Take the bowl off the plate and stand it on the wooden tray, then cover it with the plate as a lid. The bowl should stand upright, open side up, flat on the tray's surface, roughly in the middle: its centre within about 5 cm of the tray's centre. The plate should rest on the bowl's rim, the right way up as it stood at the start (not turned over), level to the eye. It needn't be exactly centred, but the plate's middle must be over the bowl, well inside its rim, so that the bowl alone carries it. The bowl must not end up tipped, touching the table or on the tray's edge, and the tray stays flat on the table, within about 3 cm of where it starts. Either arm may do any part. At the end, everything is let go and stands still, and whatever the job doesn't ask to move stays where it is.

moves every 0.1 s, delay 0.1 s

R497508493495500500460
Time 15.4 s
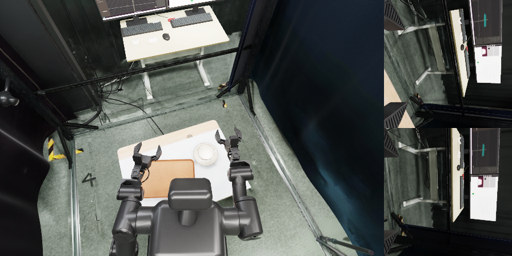C560 R558796419486527595599498515108e570792272 L441800392515526595599500484108e427792245

R493517485491499500460
R487528474484498500460e515497496
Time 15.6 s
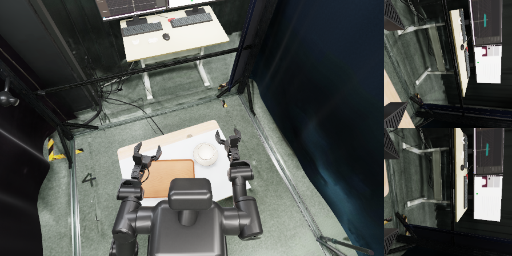C560 R557799416486533593599499516087e571792272 L441800392515526595599500484108e427792245

R484539465478498500460e516497500
R482539462477497499461
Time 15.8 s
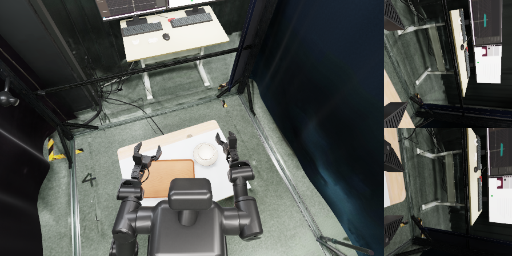C560 R555809409485548586599501517062e573792272 L441800392515526595599500484108e427792245

R481540462477497500471
R481538464477498501484
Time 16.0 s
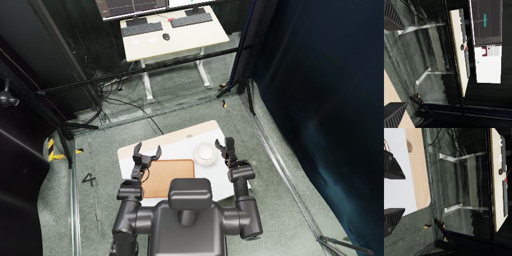C560 R551818400484563576598504518038e572792273 L441800392515526595599500484108e427792245

R482537465477498501494
R485526474483498501500e496499517
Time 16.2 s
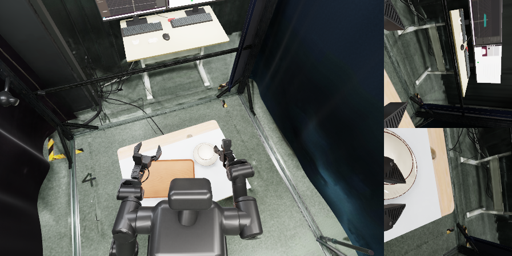C560 R548826392483575564598507519033e570792277 L441800392515526595599500484108e427792245

R489520482488499500500e500499513
R499511492494500499500
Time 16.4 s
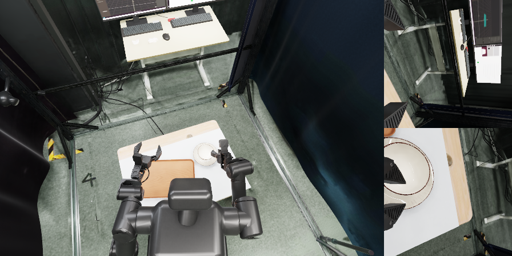C560 R545831387482581556598508519033e569792279 L441800392515526595599500484108e427792245

R500502499
hold
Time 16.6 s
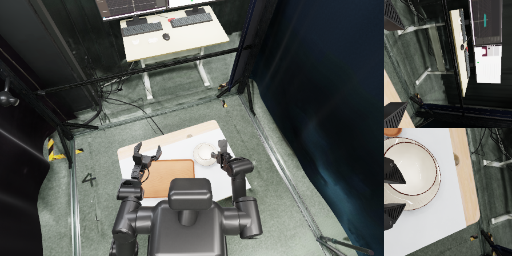C560 R545831387482582555598508519033e569792280 L441800392515526595599500484108e427792245

hold
hold
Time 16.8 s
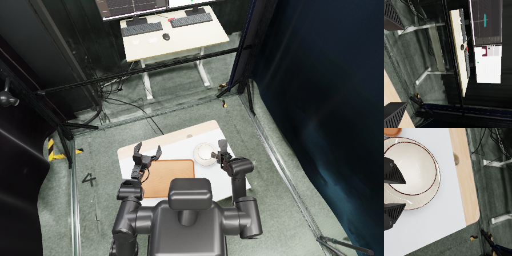C560 R545831387482582555598508519033e569792280 L441800392515526595599500484108e427792245

R499506505
R497512509
R496517513
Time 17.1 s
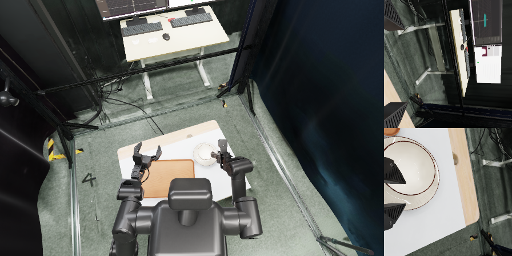C560 R545833389482581555598509518033e569791281 L441800392515526595599500484108e427792245

R496519515e515496509
R497519515e517495510
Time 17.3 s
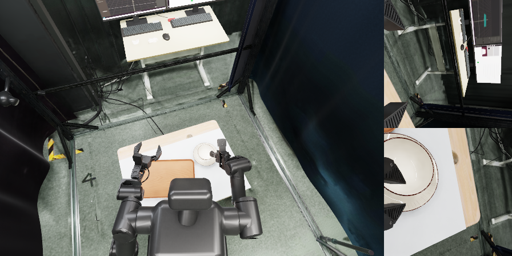C560 R543837392482581556598509519033e571791283 L441800392515526595599500484108e427792245

R500520514
R498514511
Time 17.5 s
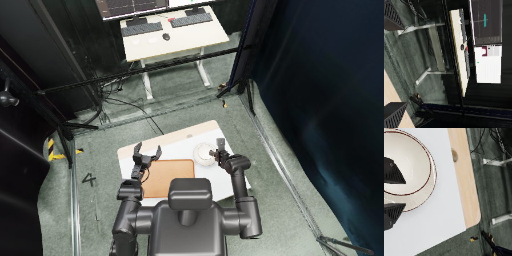C560 R543841395482581555598509518033e573790285 L441800392515526595599500484108e427792245

R498510507
R499505504e509497503
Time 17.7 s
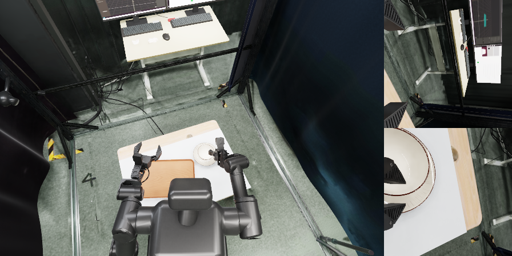C560 R542843397482581555598509519033e574790286 L441800392515526595599500484108e427792245

R500502501e509498502
R503500500
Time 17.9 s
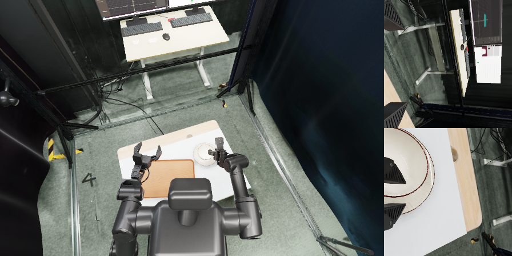C560 R542843397482582555598509519033e575789286 L441800392515526595599500484108e427792245

hold
hold
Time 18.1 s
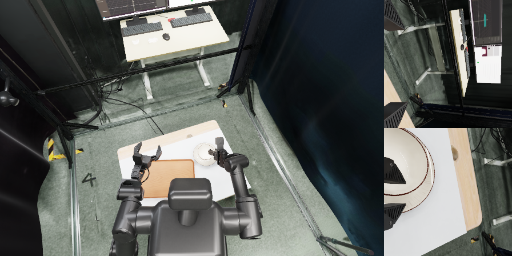C560 R542843397482582555598509519033e575789287 L441800392515526595599500484108e427792245

hold
R500500500500500500468
R500500500500500500468
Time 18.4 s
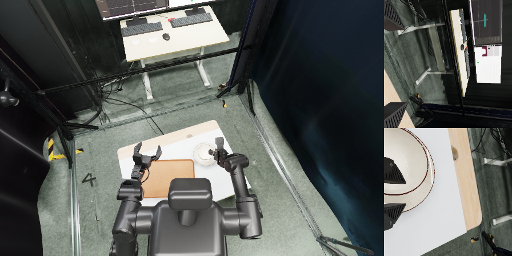C560 R543843397482582555598509519023e576789287 L441800392515526595599500484108e427792245

R500500500500500500478
R500501500500500500494
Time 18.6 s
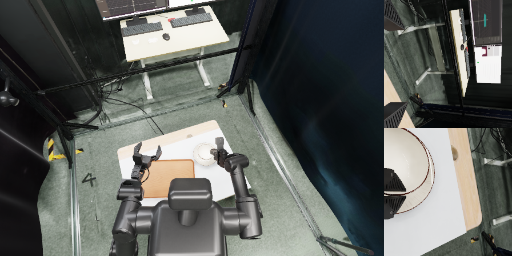C560 R543843397482582555598509519007e576789287 L441800392515526595599500484108e427792245

R500500500500500500494
R500500500500500500494
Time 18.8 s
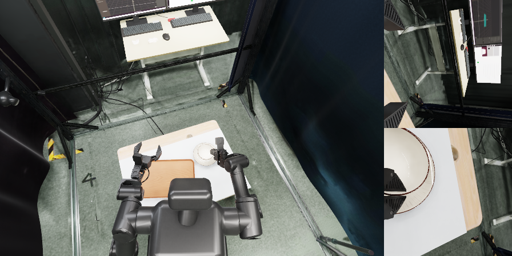C560 R543843397482582555598508519007e576789287 L441800392515526595599500484108e427792245

R500492500
R500484500
R499476503
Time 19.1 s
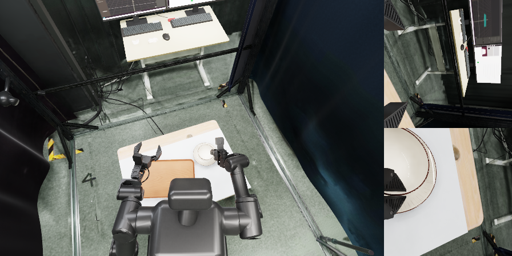C560 R543841396483582554598508519007e575789287 L441800392515526595599500484108e427792245

R499472504e505496509
R499481504e508497506
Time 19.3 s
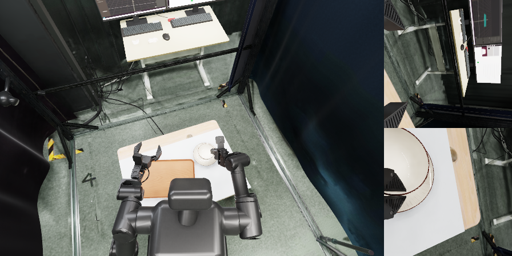C560 R542836396482582554598509519007e575789289 L441800392515526595599500484108e427792245

R503492504
R501498501
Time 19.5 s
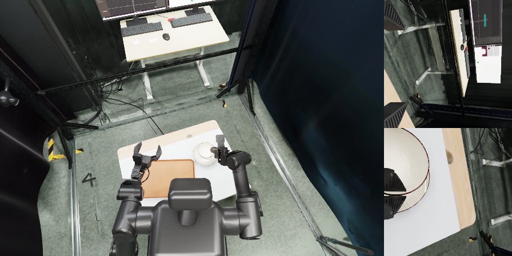C560 R543835397483582555598508519007e576788289 L441800392515526595599500484108e427792245

hold
hold
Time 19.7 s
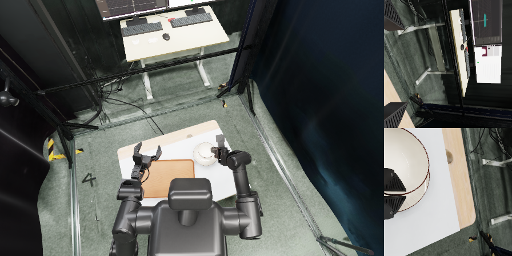C560 R543834397482582555598508519007e576788289 L441800392515526595599500484108e427792245

R491499497500498500494
R482499492500496500494
R465499484500493500494
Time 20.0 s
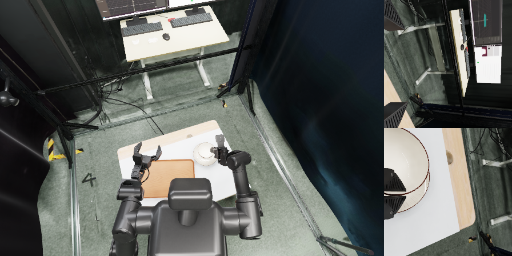C560 R540834396482582555597508521007e576789289 L441800392515526595599500484108e427792245

R454500478500491500494e502501494
R443501473500488500494e503500496
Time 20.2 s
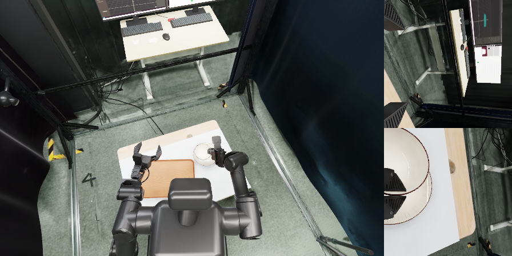C560 R530833391478582554596508527007e575789288 L441800392515526595599500484108e427792245

R443502471500487499494
R439500469499487500494
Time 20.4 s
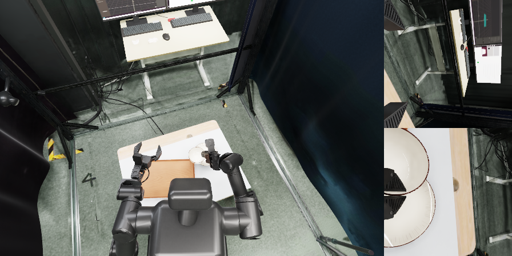C560 R520834386474582552593507535007e574789288 L441800392515526595599500484108e427792245

R437499469499487500494
R437499470500487500494e491500507
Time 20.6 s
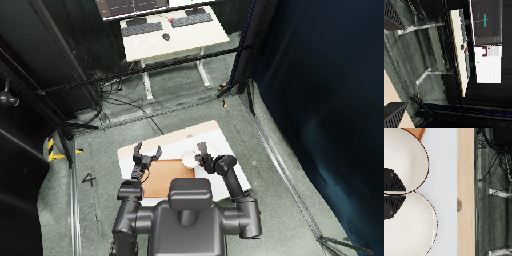C560 R508834379470582548590507543007e572790288 L441800392515526595599500484108e427792245

R438498471500487500494e493499510
R445502473500488499494
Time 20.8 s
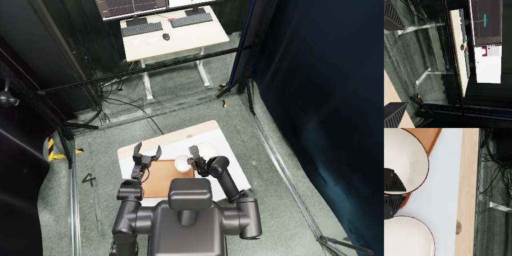C560 R496834372466582546586507551007e569790289 L441800392515526595599500484108e427792245

R447503475500489499494
R454507478500490500494
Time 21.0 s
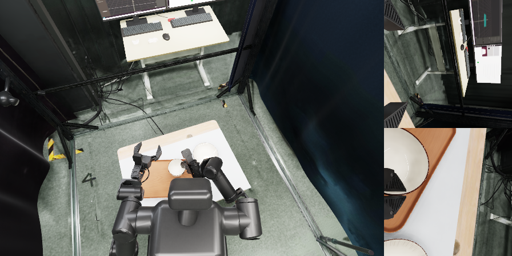C560 R486834367463583543582506557007e566790290 L441800392515526595599500484108e427792245

R460510481500491500494e499496514
R473516487500494499494e506495515
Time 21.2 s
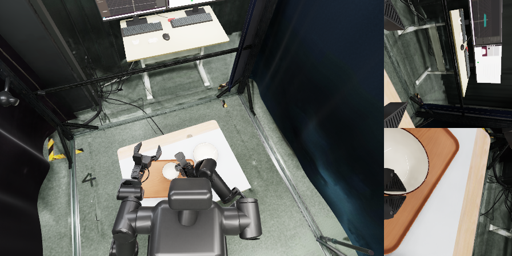C560 R477836363460582540578507562007e565789292 L441800392515526595599500484108e427792245

R483519491500496499494
R493518495
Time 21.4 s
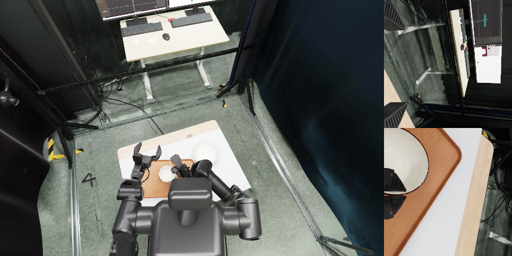C560 R474840361460582540576506564007e566789294 L441800392515526595599500484108e427792245

R497516497
R500509500e506497505
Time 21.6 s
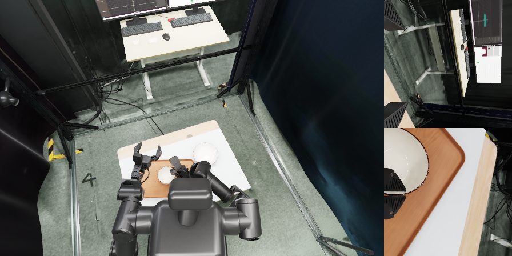C560 R473843361459583539576507565007e566789295 L441800392515526595599500484108e427792245

R500503499e505497506
hold
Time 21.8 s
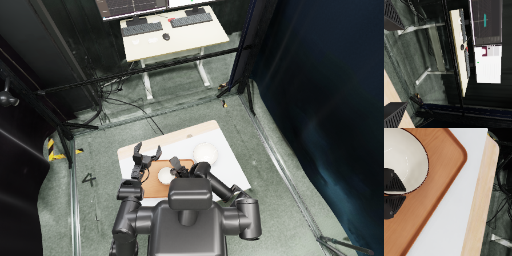C560 R473844360459583539576507565007e567788295 L441800392515526595599500484108e427792245

hold
hold
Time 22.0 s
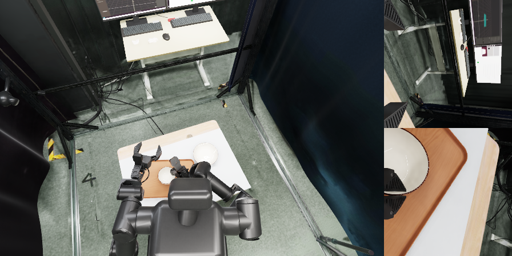C560 R473844360459583539576506565007e568788296 L441800392515526595599500484108e427792245

hold
R499500500500499500516
R500500500500499500516
R502492498500500499513
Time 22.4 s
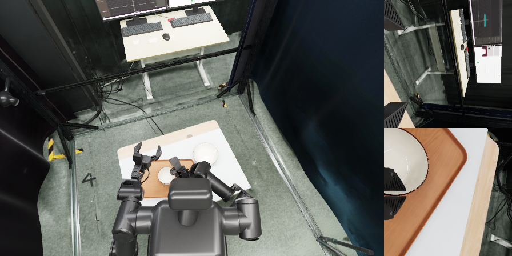C560 R473843361459582539575506565017e568788296 L441800392515526595599500484108e427792245

R503485496500500499506
R509473498499502503500e510498502
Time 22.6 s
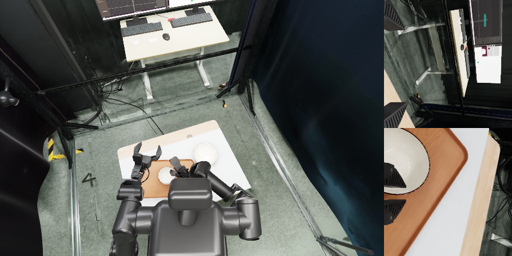C560 R474840360460583539576505565021e568788296 L441800392515526595599500484108e427792245

R520468499497504505500e517497501
R540479509493509508500
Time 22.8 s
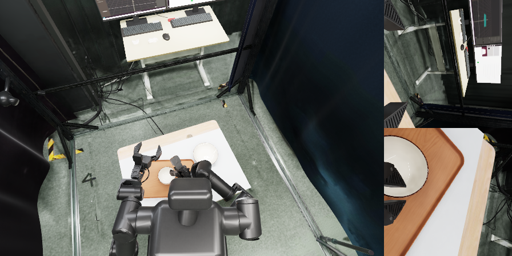C560 R477834359458583538577510563022e571787296 L441800392515526595599500484108e427792245

R551491513490513513500
R561502516488516513500
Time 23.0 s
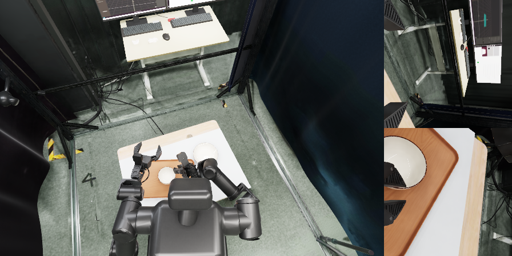C560 R486831362453581535580523555022e578787293 L441800392515526595599500484108e427792245

R561504515488516513500
R560505515488515513500
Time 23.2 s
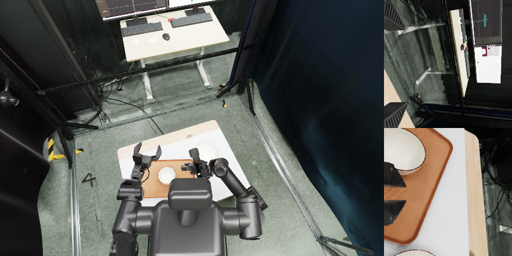C560 R497831365448579533583536544022e586785289 L441800392515526595599500484108e427792245

R562506515488515512500
R561505515488516513500
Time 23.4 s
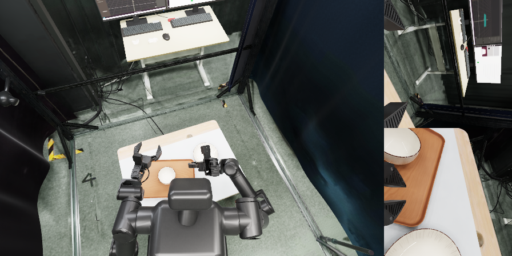C560 R508832368444577531582547532022e592783286 L441800392515526595599500484108e427792245

R560505515487516513500
R561508514487515513500
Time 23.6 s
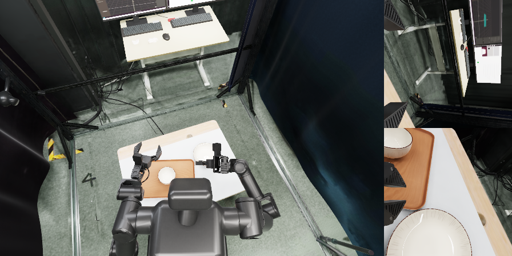C560 R520832371440574530580558517022e597781284 L441800392515526595599500484108e427792245

R560507515488515513500
R560510514488515513500
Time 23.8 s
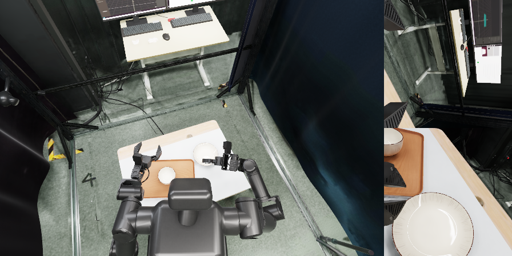C560 R531833375436571530575566504022e601778283 L441800392515526595599500484108e427792245

R558512514488515513500
R553518513488514511500
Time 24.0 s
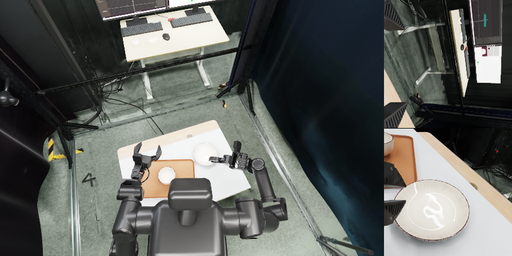C560 R542836378432567530567573490022e603776284 L441800392515526595599500484108e427792245

R548521512490512510500
R530522508494507507500
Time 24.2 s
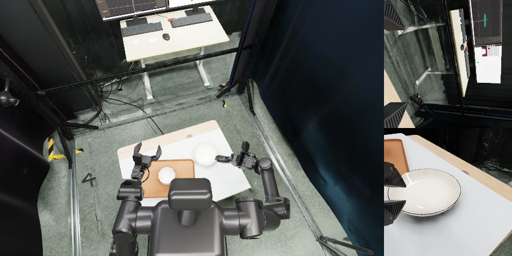C560 R551840380430564532560577479022e605775287 L441800392515526595599500484108e427792245

R517523504497504503500
R504513501
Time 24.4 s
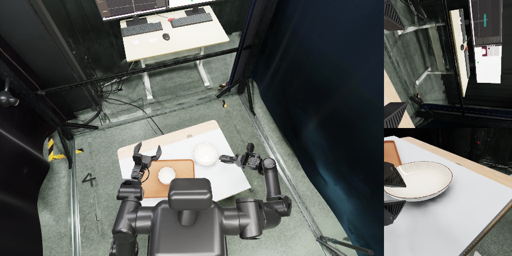C560 R556844382429563532558578475022e605774289 L441800392515526595599500484108e427792245

R500504500
hold
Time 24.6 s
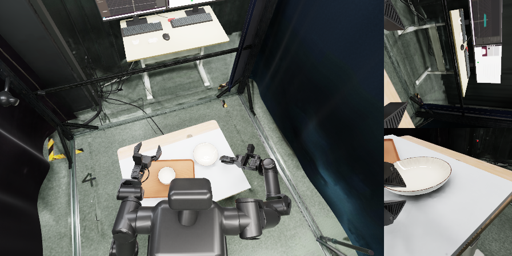C560 R556846382429563532557578474022e604774290 L441800392515526595599500484108e427792245

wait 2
R495504503
R491508505
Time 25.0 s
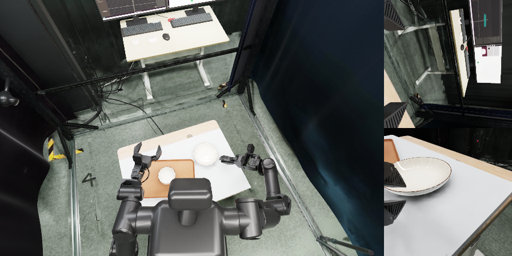C560 R555846382429563532557578474022e604774290 L441800392515526595599500484108e427792245

R487511505
R486512506
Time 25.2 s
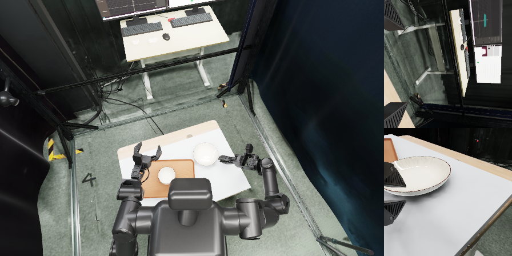C560 R553848383429563532557578474022e602775292 L441800392515526595599500484108e427792245

R485512506
R486511506
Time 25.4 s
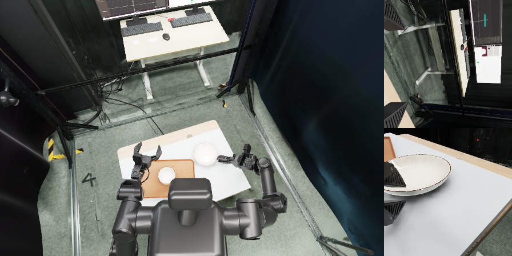C560 R550851384429563532557578474022e600776293 L441800392515526595599500484108e427792245

R489508505
R492506503
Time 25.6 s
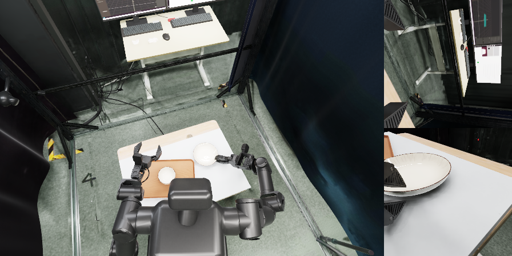C560 R548853385429563532557578474022e599776294 L441800392515526595599500484108e427792245

R497503502
hold
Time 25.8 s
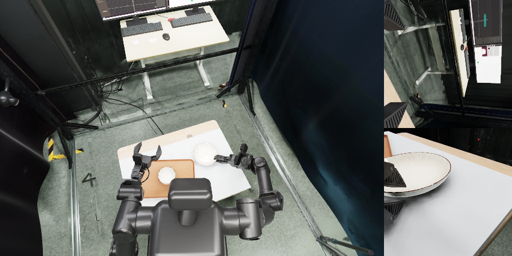C560 R547853386429563532557578474022e598777295 L441800392515526595599500484108e427792245

hold
hold
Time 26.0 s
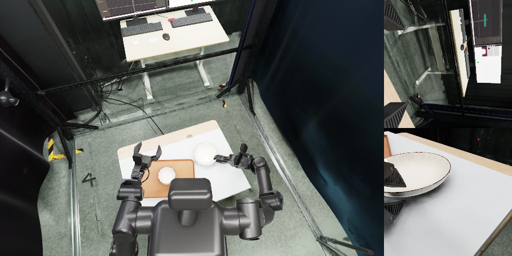C560 R547853386429563532557578474022e598777295 L441800392515526595599500484108e427792245

hold
R500501499500500500478
R500500499500500500478
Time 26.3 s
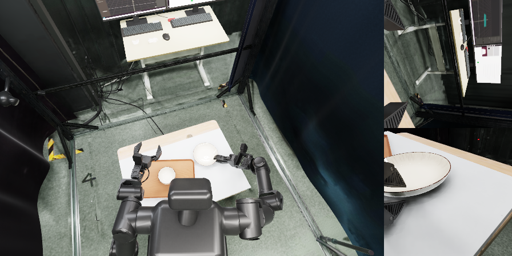C560 R547853386429563532557578474015e598777295 L441800392515526595599500484108e427792245

R500500499500500500486
R499500500500500500491
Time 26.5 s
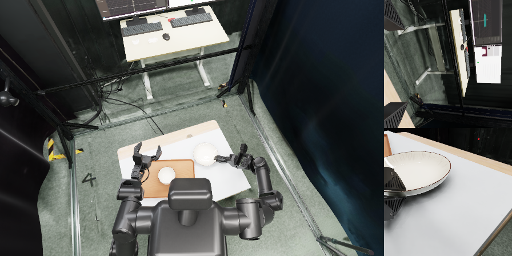C560 R547853386429563532557578474010e598777295 L441800392515526595599500484108e427792245

R499500500500500500491
R500500500500500500491
R500490500
R500480500
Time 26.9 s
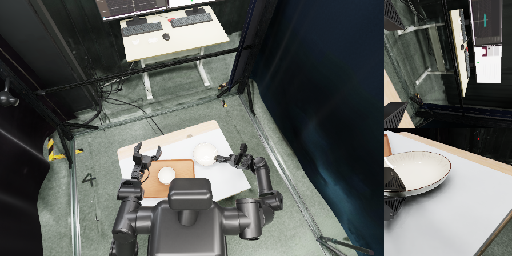C560 R547853385430564532558577474010e598777294 L441800392515526595599500484108e427792245

R500470502
R500467503
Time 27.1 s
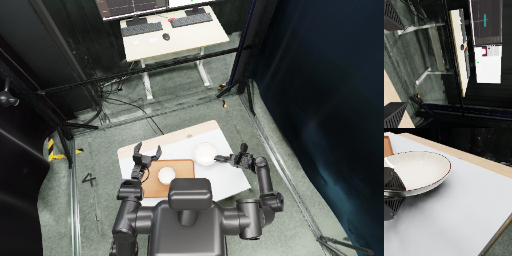C560 R547848385430564532558577474010e599777293 L441800392515526595599500484108e427792245

R500479503
R500492502
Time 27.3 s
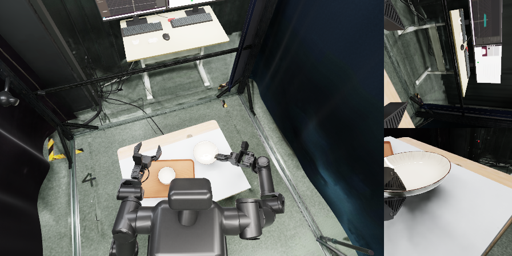C560 R547843385429563532558578474010e600777292 L441800392515526595599500484108e427792245

R500498501
R500497502
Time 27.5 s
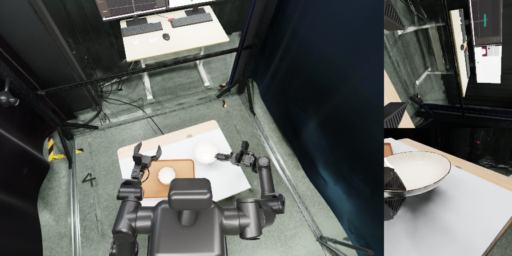C560 R547843385429563532558577474010e600777292 L441800392515526595599500484108e427792245

R500497502
R500496502
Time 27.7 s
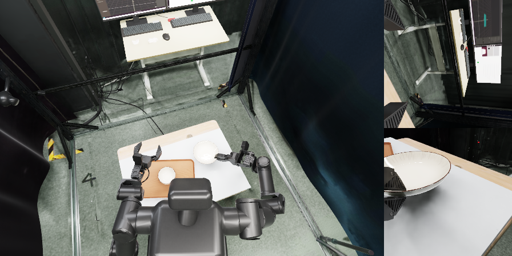C560 R547843385430563532558577474010e600777292 L441800392515526595599500484108e427792245

R500497502
R500498501
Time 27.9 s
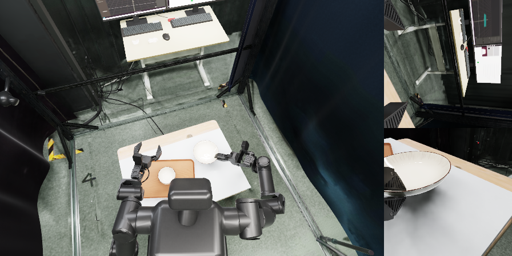C560 R547843385429563532558578474010e600777292 L441800392515526595599500484108e427792245

hold
hold
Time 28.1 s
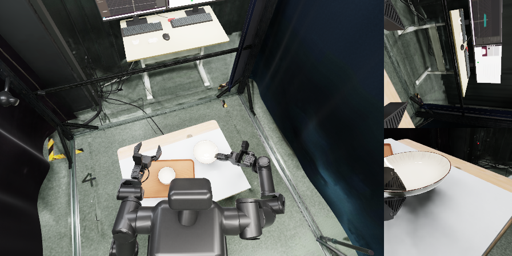C560 R547842385429563532557578474010e600777292 L441800392515526595599500484108e427792245

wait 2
R492495496500499500491
R484491492500498500491
R469484484500496501491
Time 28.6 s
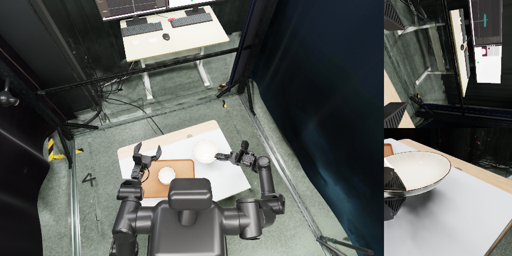C560 R544840384429563531558577475010e599777290 L441800392515526595599500484108e427792245

R460480477500495500491
R449479472500494501491
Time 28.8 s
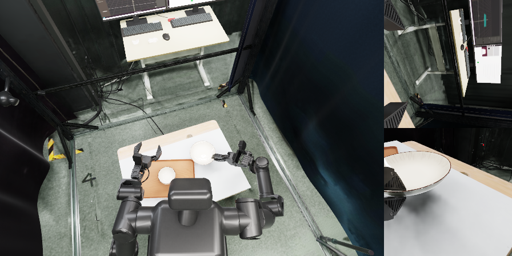C560 R537836380428564529559577477010e598779287 L441800392515526595599500484108e427792245

R443482468500494501491
R439489466500493500491
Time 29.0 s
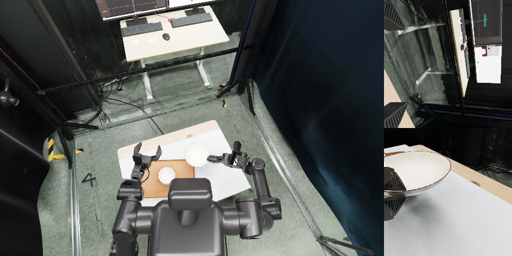C560 R526832374428564526560577480010e595782283 L441800392515526595599500484108e427792245

R437495464500493500491
R437499465499493501491
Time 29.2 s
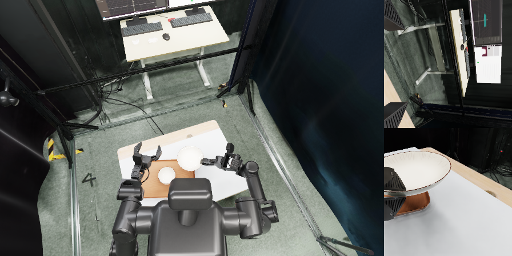C560 R515830367427564523562577483010e591785280 L441800392515526595599500484108e427792245

R437501464499493501491
R441502466500493501491
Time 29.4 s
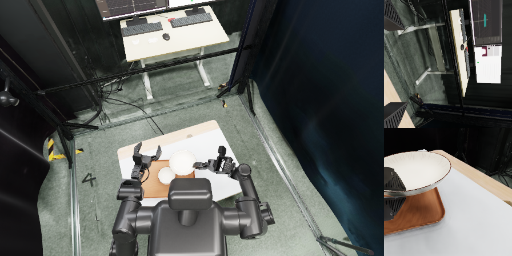C560 R503831360426564519563577485010e586787277 L441800392515526595599500484108e427792245

R442501467500493501491
R454507474499495500491
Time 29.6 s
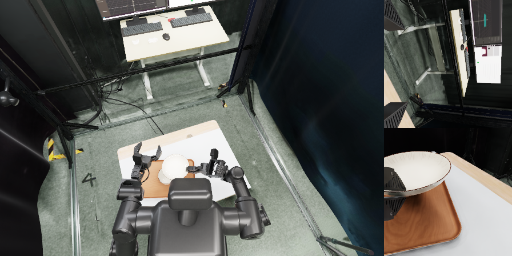C560 R492831354425564516563577489010e581789276 L441800392515526595599500484108e427792245

R463510479499496501491
R480514488e500500500
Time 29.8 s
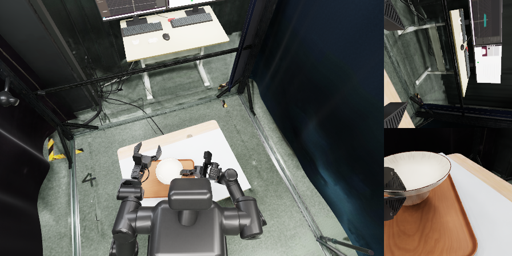C560 R485833350424564514563577490010e578790275 L441800392515526595599500484108e427792245

R490515493e507498502
R499511497
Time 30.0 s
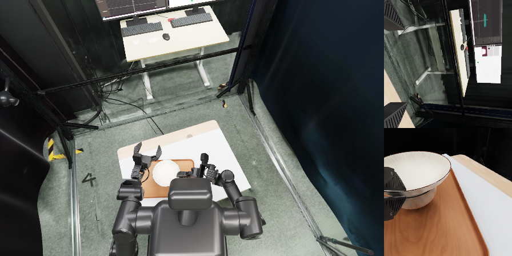C560 R483836348424563513563577490010e578790275 L441800392515526595599500484108e427792245

R498503498
R499501499
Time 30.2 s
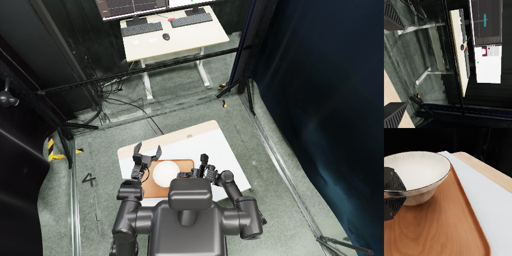C560 R482836348424564513563577490010e579790275 L441800392515526595599500484108e427792245

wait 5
R500501499500500500525
R500500499500500500525
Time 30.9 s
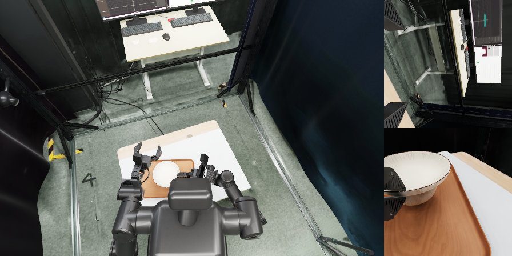C560 R482836348424563513563577490012e579790275 L441800392515526595599500484108e427792245

R506496498500500499521
R512493497500500499508
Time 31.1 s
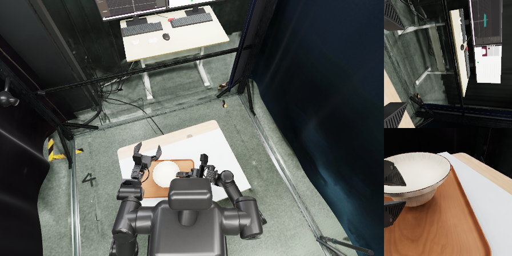C560 R482835347424563513563577490032e579790275 L441800392515526595599500484108e427792245

R521484497e520493497
R527478495e525491495
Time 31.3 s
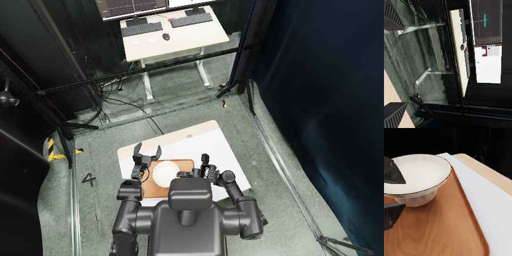C560 R486832347423563512562578490033e583789274 L441800392515526595599500484108e427792245

R526470496
R521466497
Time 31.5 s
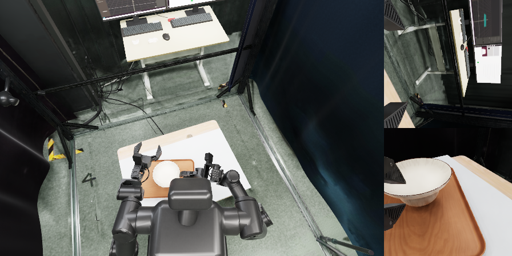C560 R491826346424564512563577490033e587787274 L441800392515526595599500484108e427792245

R515470499
R511479499
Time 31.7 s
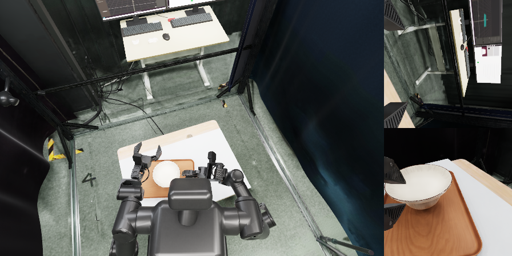C560 R494819346424563513563577490033e590786273 L441800392515526595599500484108e427792245

R506490499
R503498500
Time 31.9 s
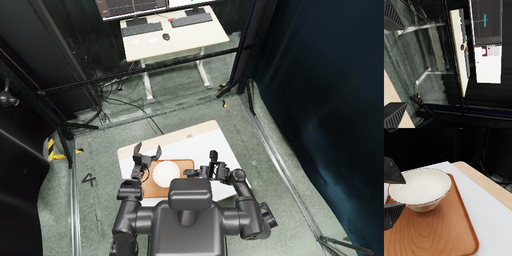C560 R495816345424563513563577491033e591786273 L441800392515526595599500484108e427792245

R502501500
R502501500
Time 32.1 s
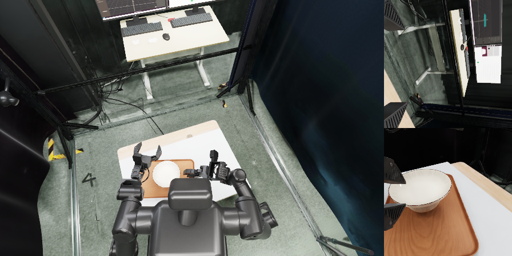C560 R495816345424564513563577490033e591785273 L441800392515526595599500484108e427792245

R502501500
hold
hold
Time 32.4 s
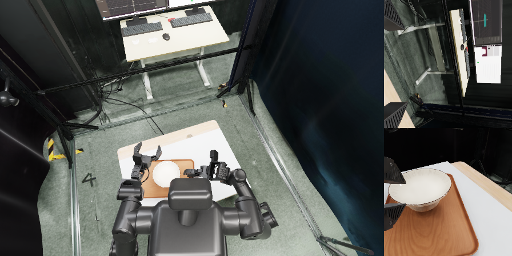C560 R495816345424564513563577490033e591785273 L441800392515526595599500484108e427792245

hold
hold
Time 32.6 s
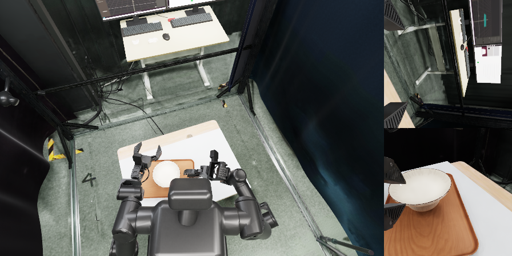C560 R495816345424564513563577490033e591785273 L441800392515526595599500484108e427792245

hold
hold
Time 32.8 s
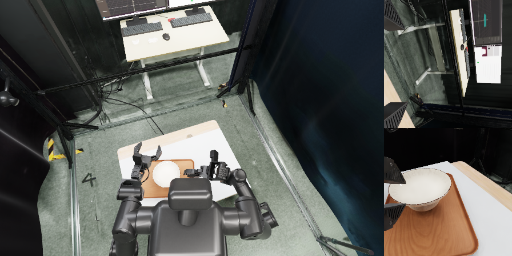C560 R495816345424564513563577490033e591785273 L441800392515526595599500484108e427792245

hold
hold
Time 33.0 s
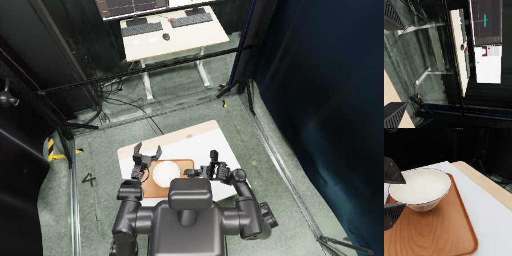C560 R495816345424564513563577490033e591785273 L441800392515526595599500484108e427792245

hold
hold
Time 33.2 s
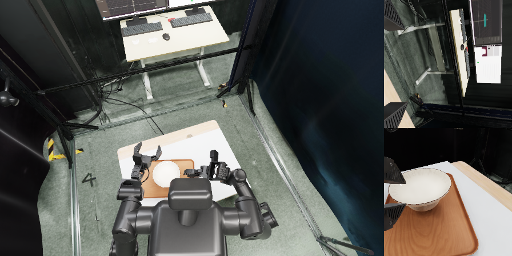C560 R495816345424564513563577490033e591785273 L441800392515526595599500484108e427792245

hold
hold
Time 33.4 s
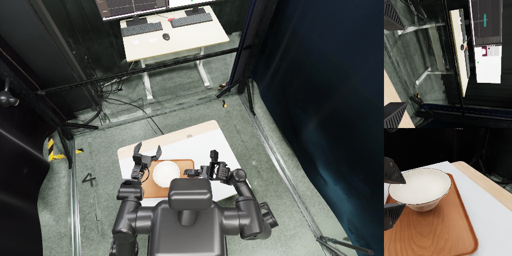C560 R495816345424564513563577490033e591785273 L441800392515526595599500484108e427792245

done
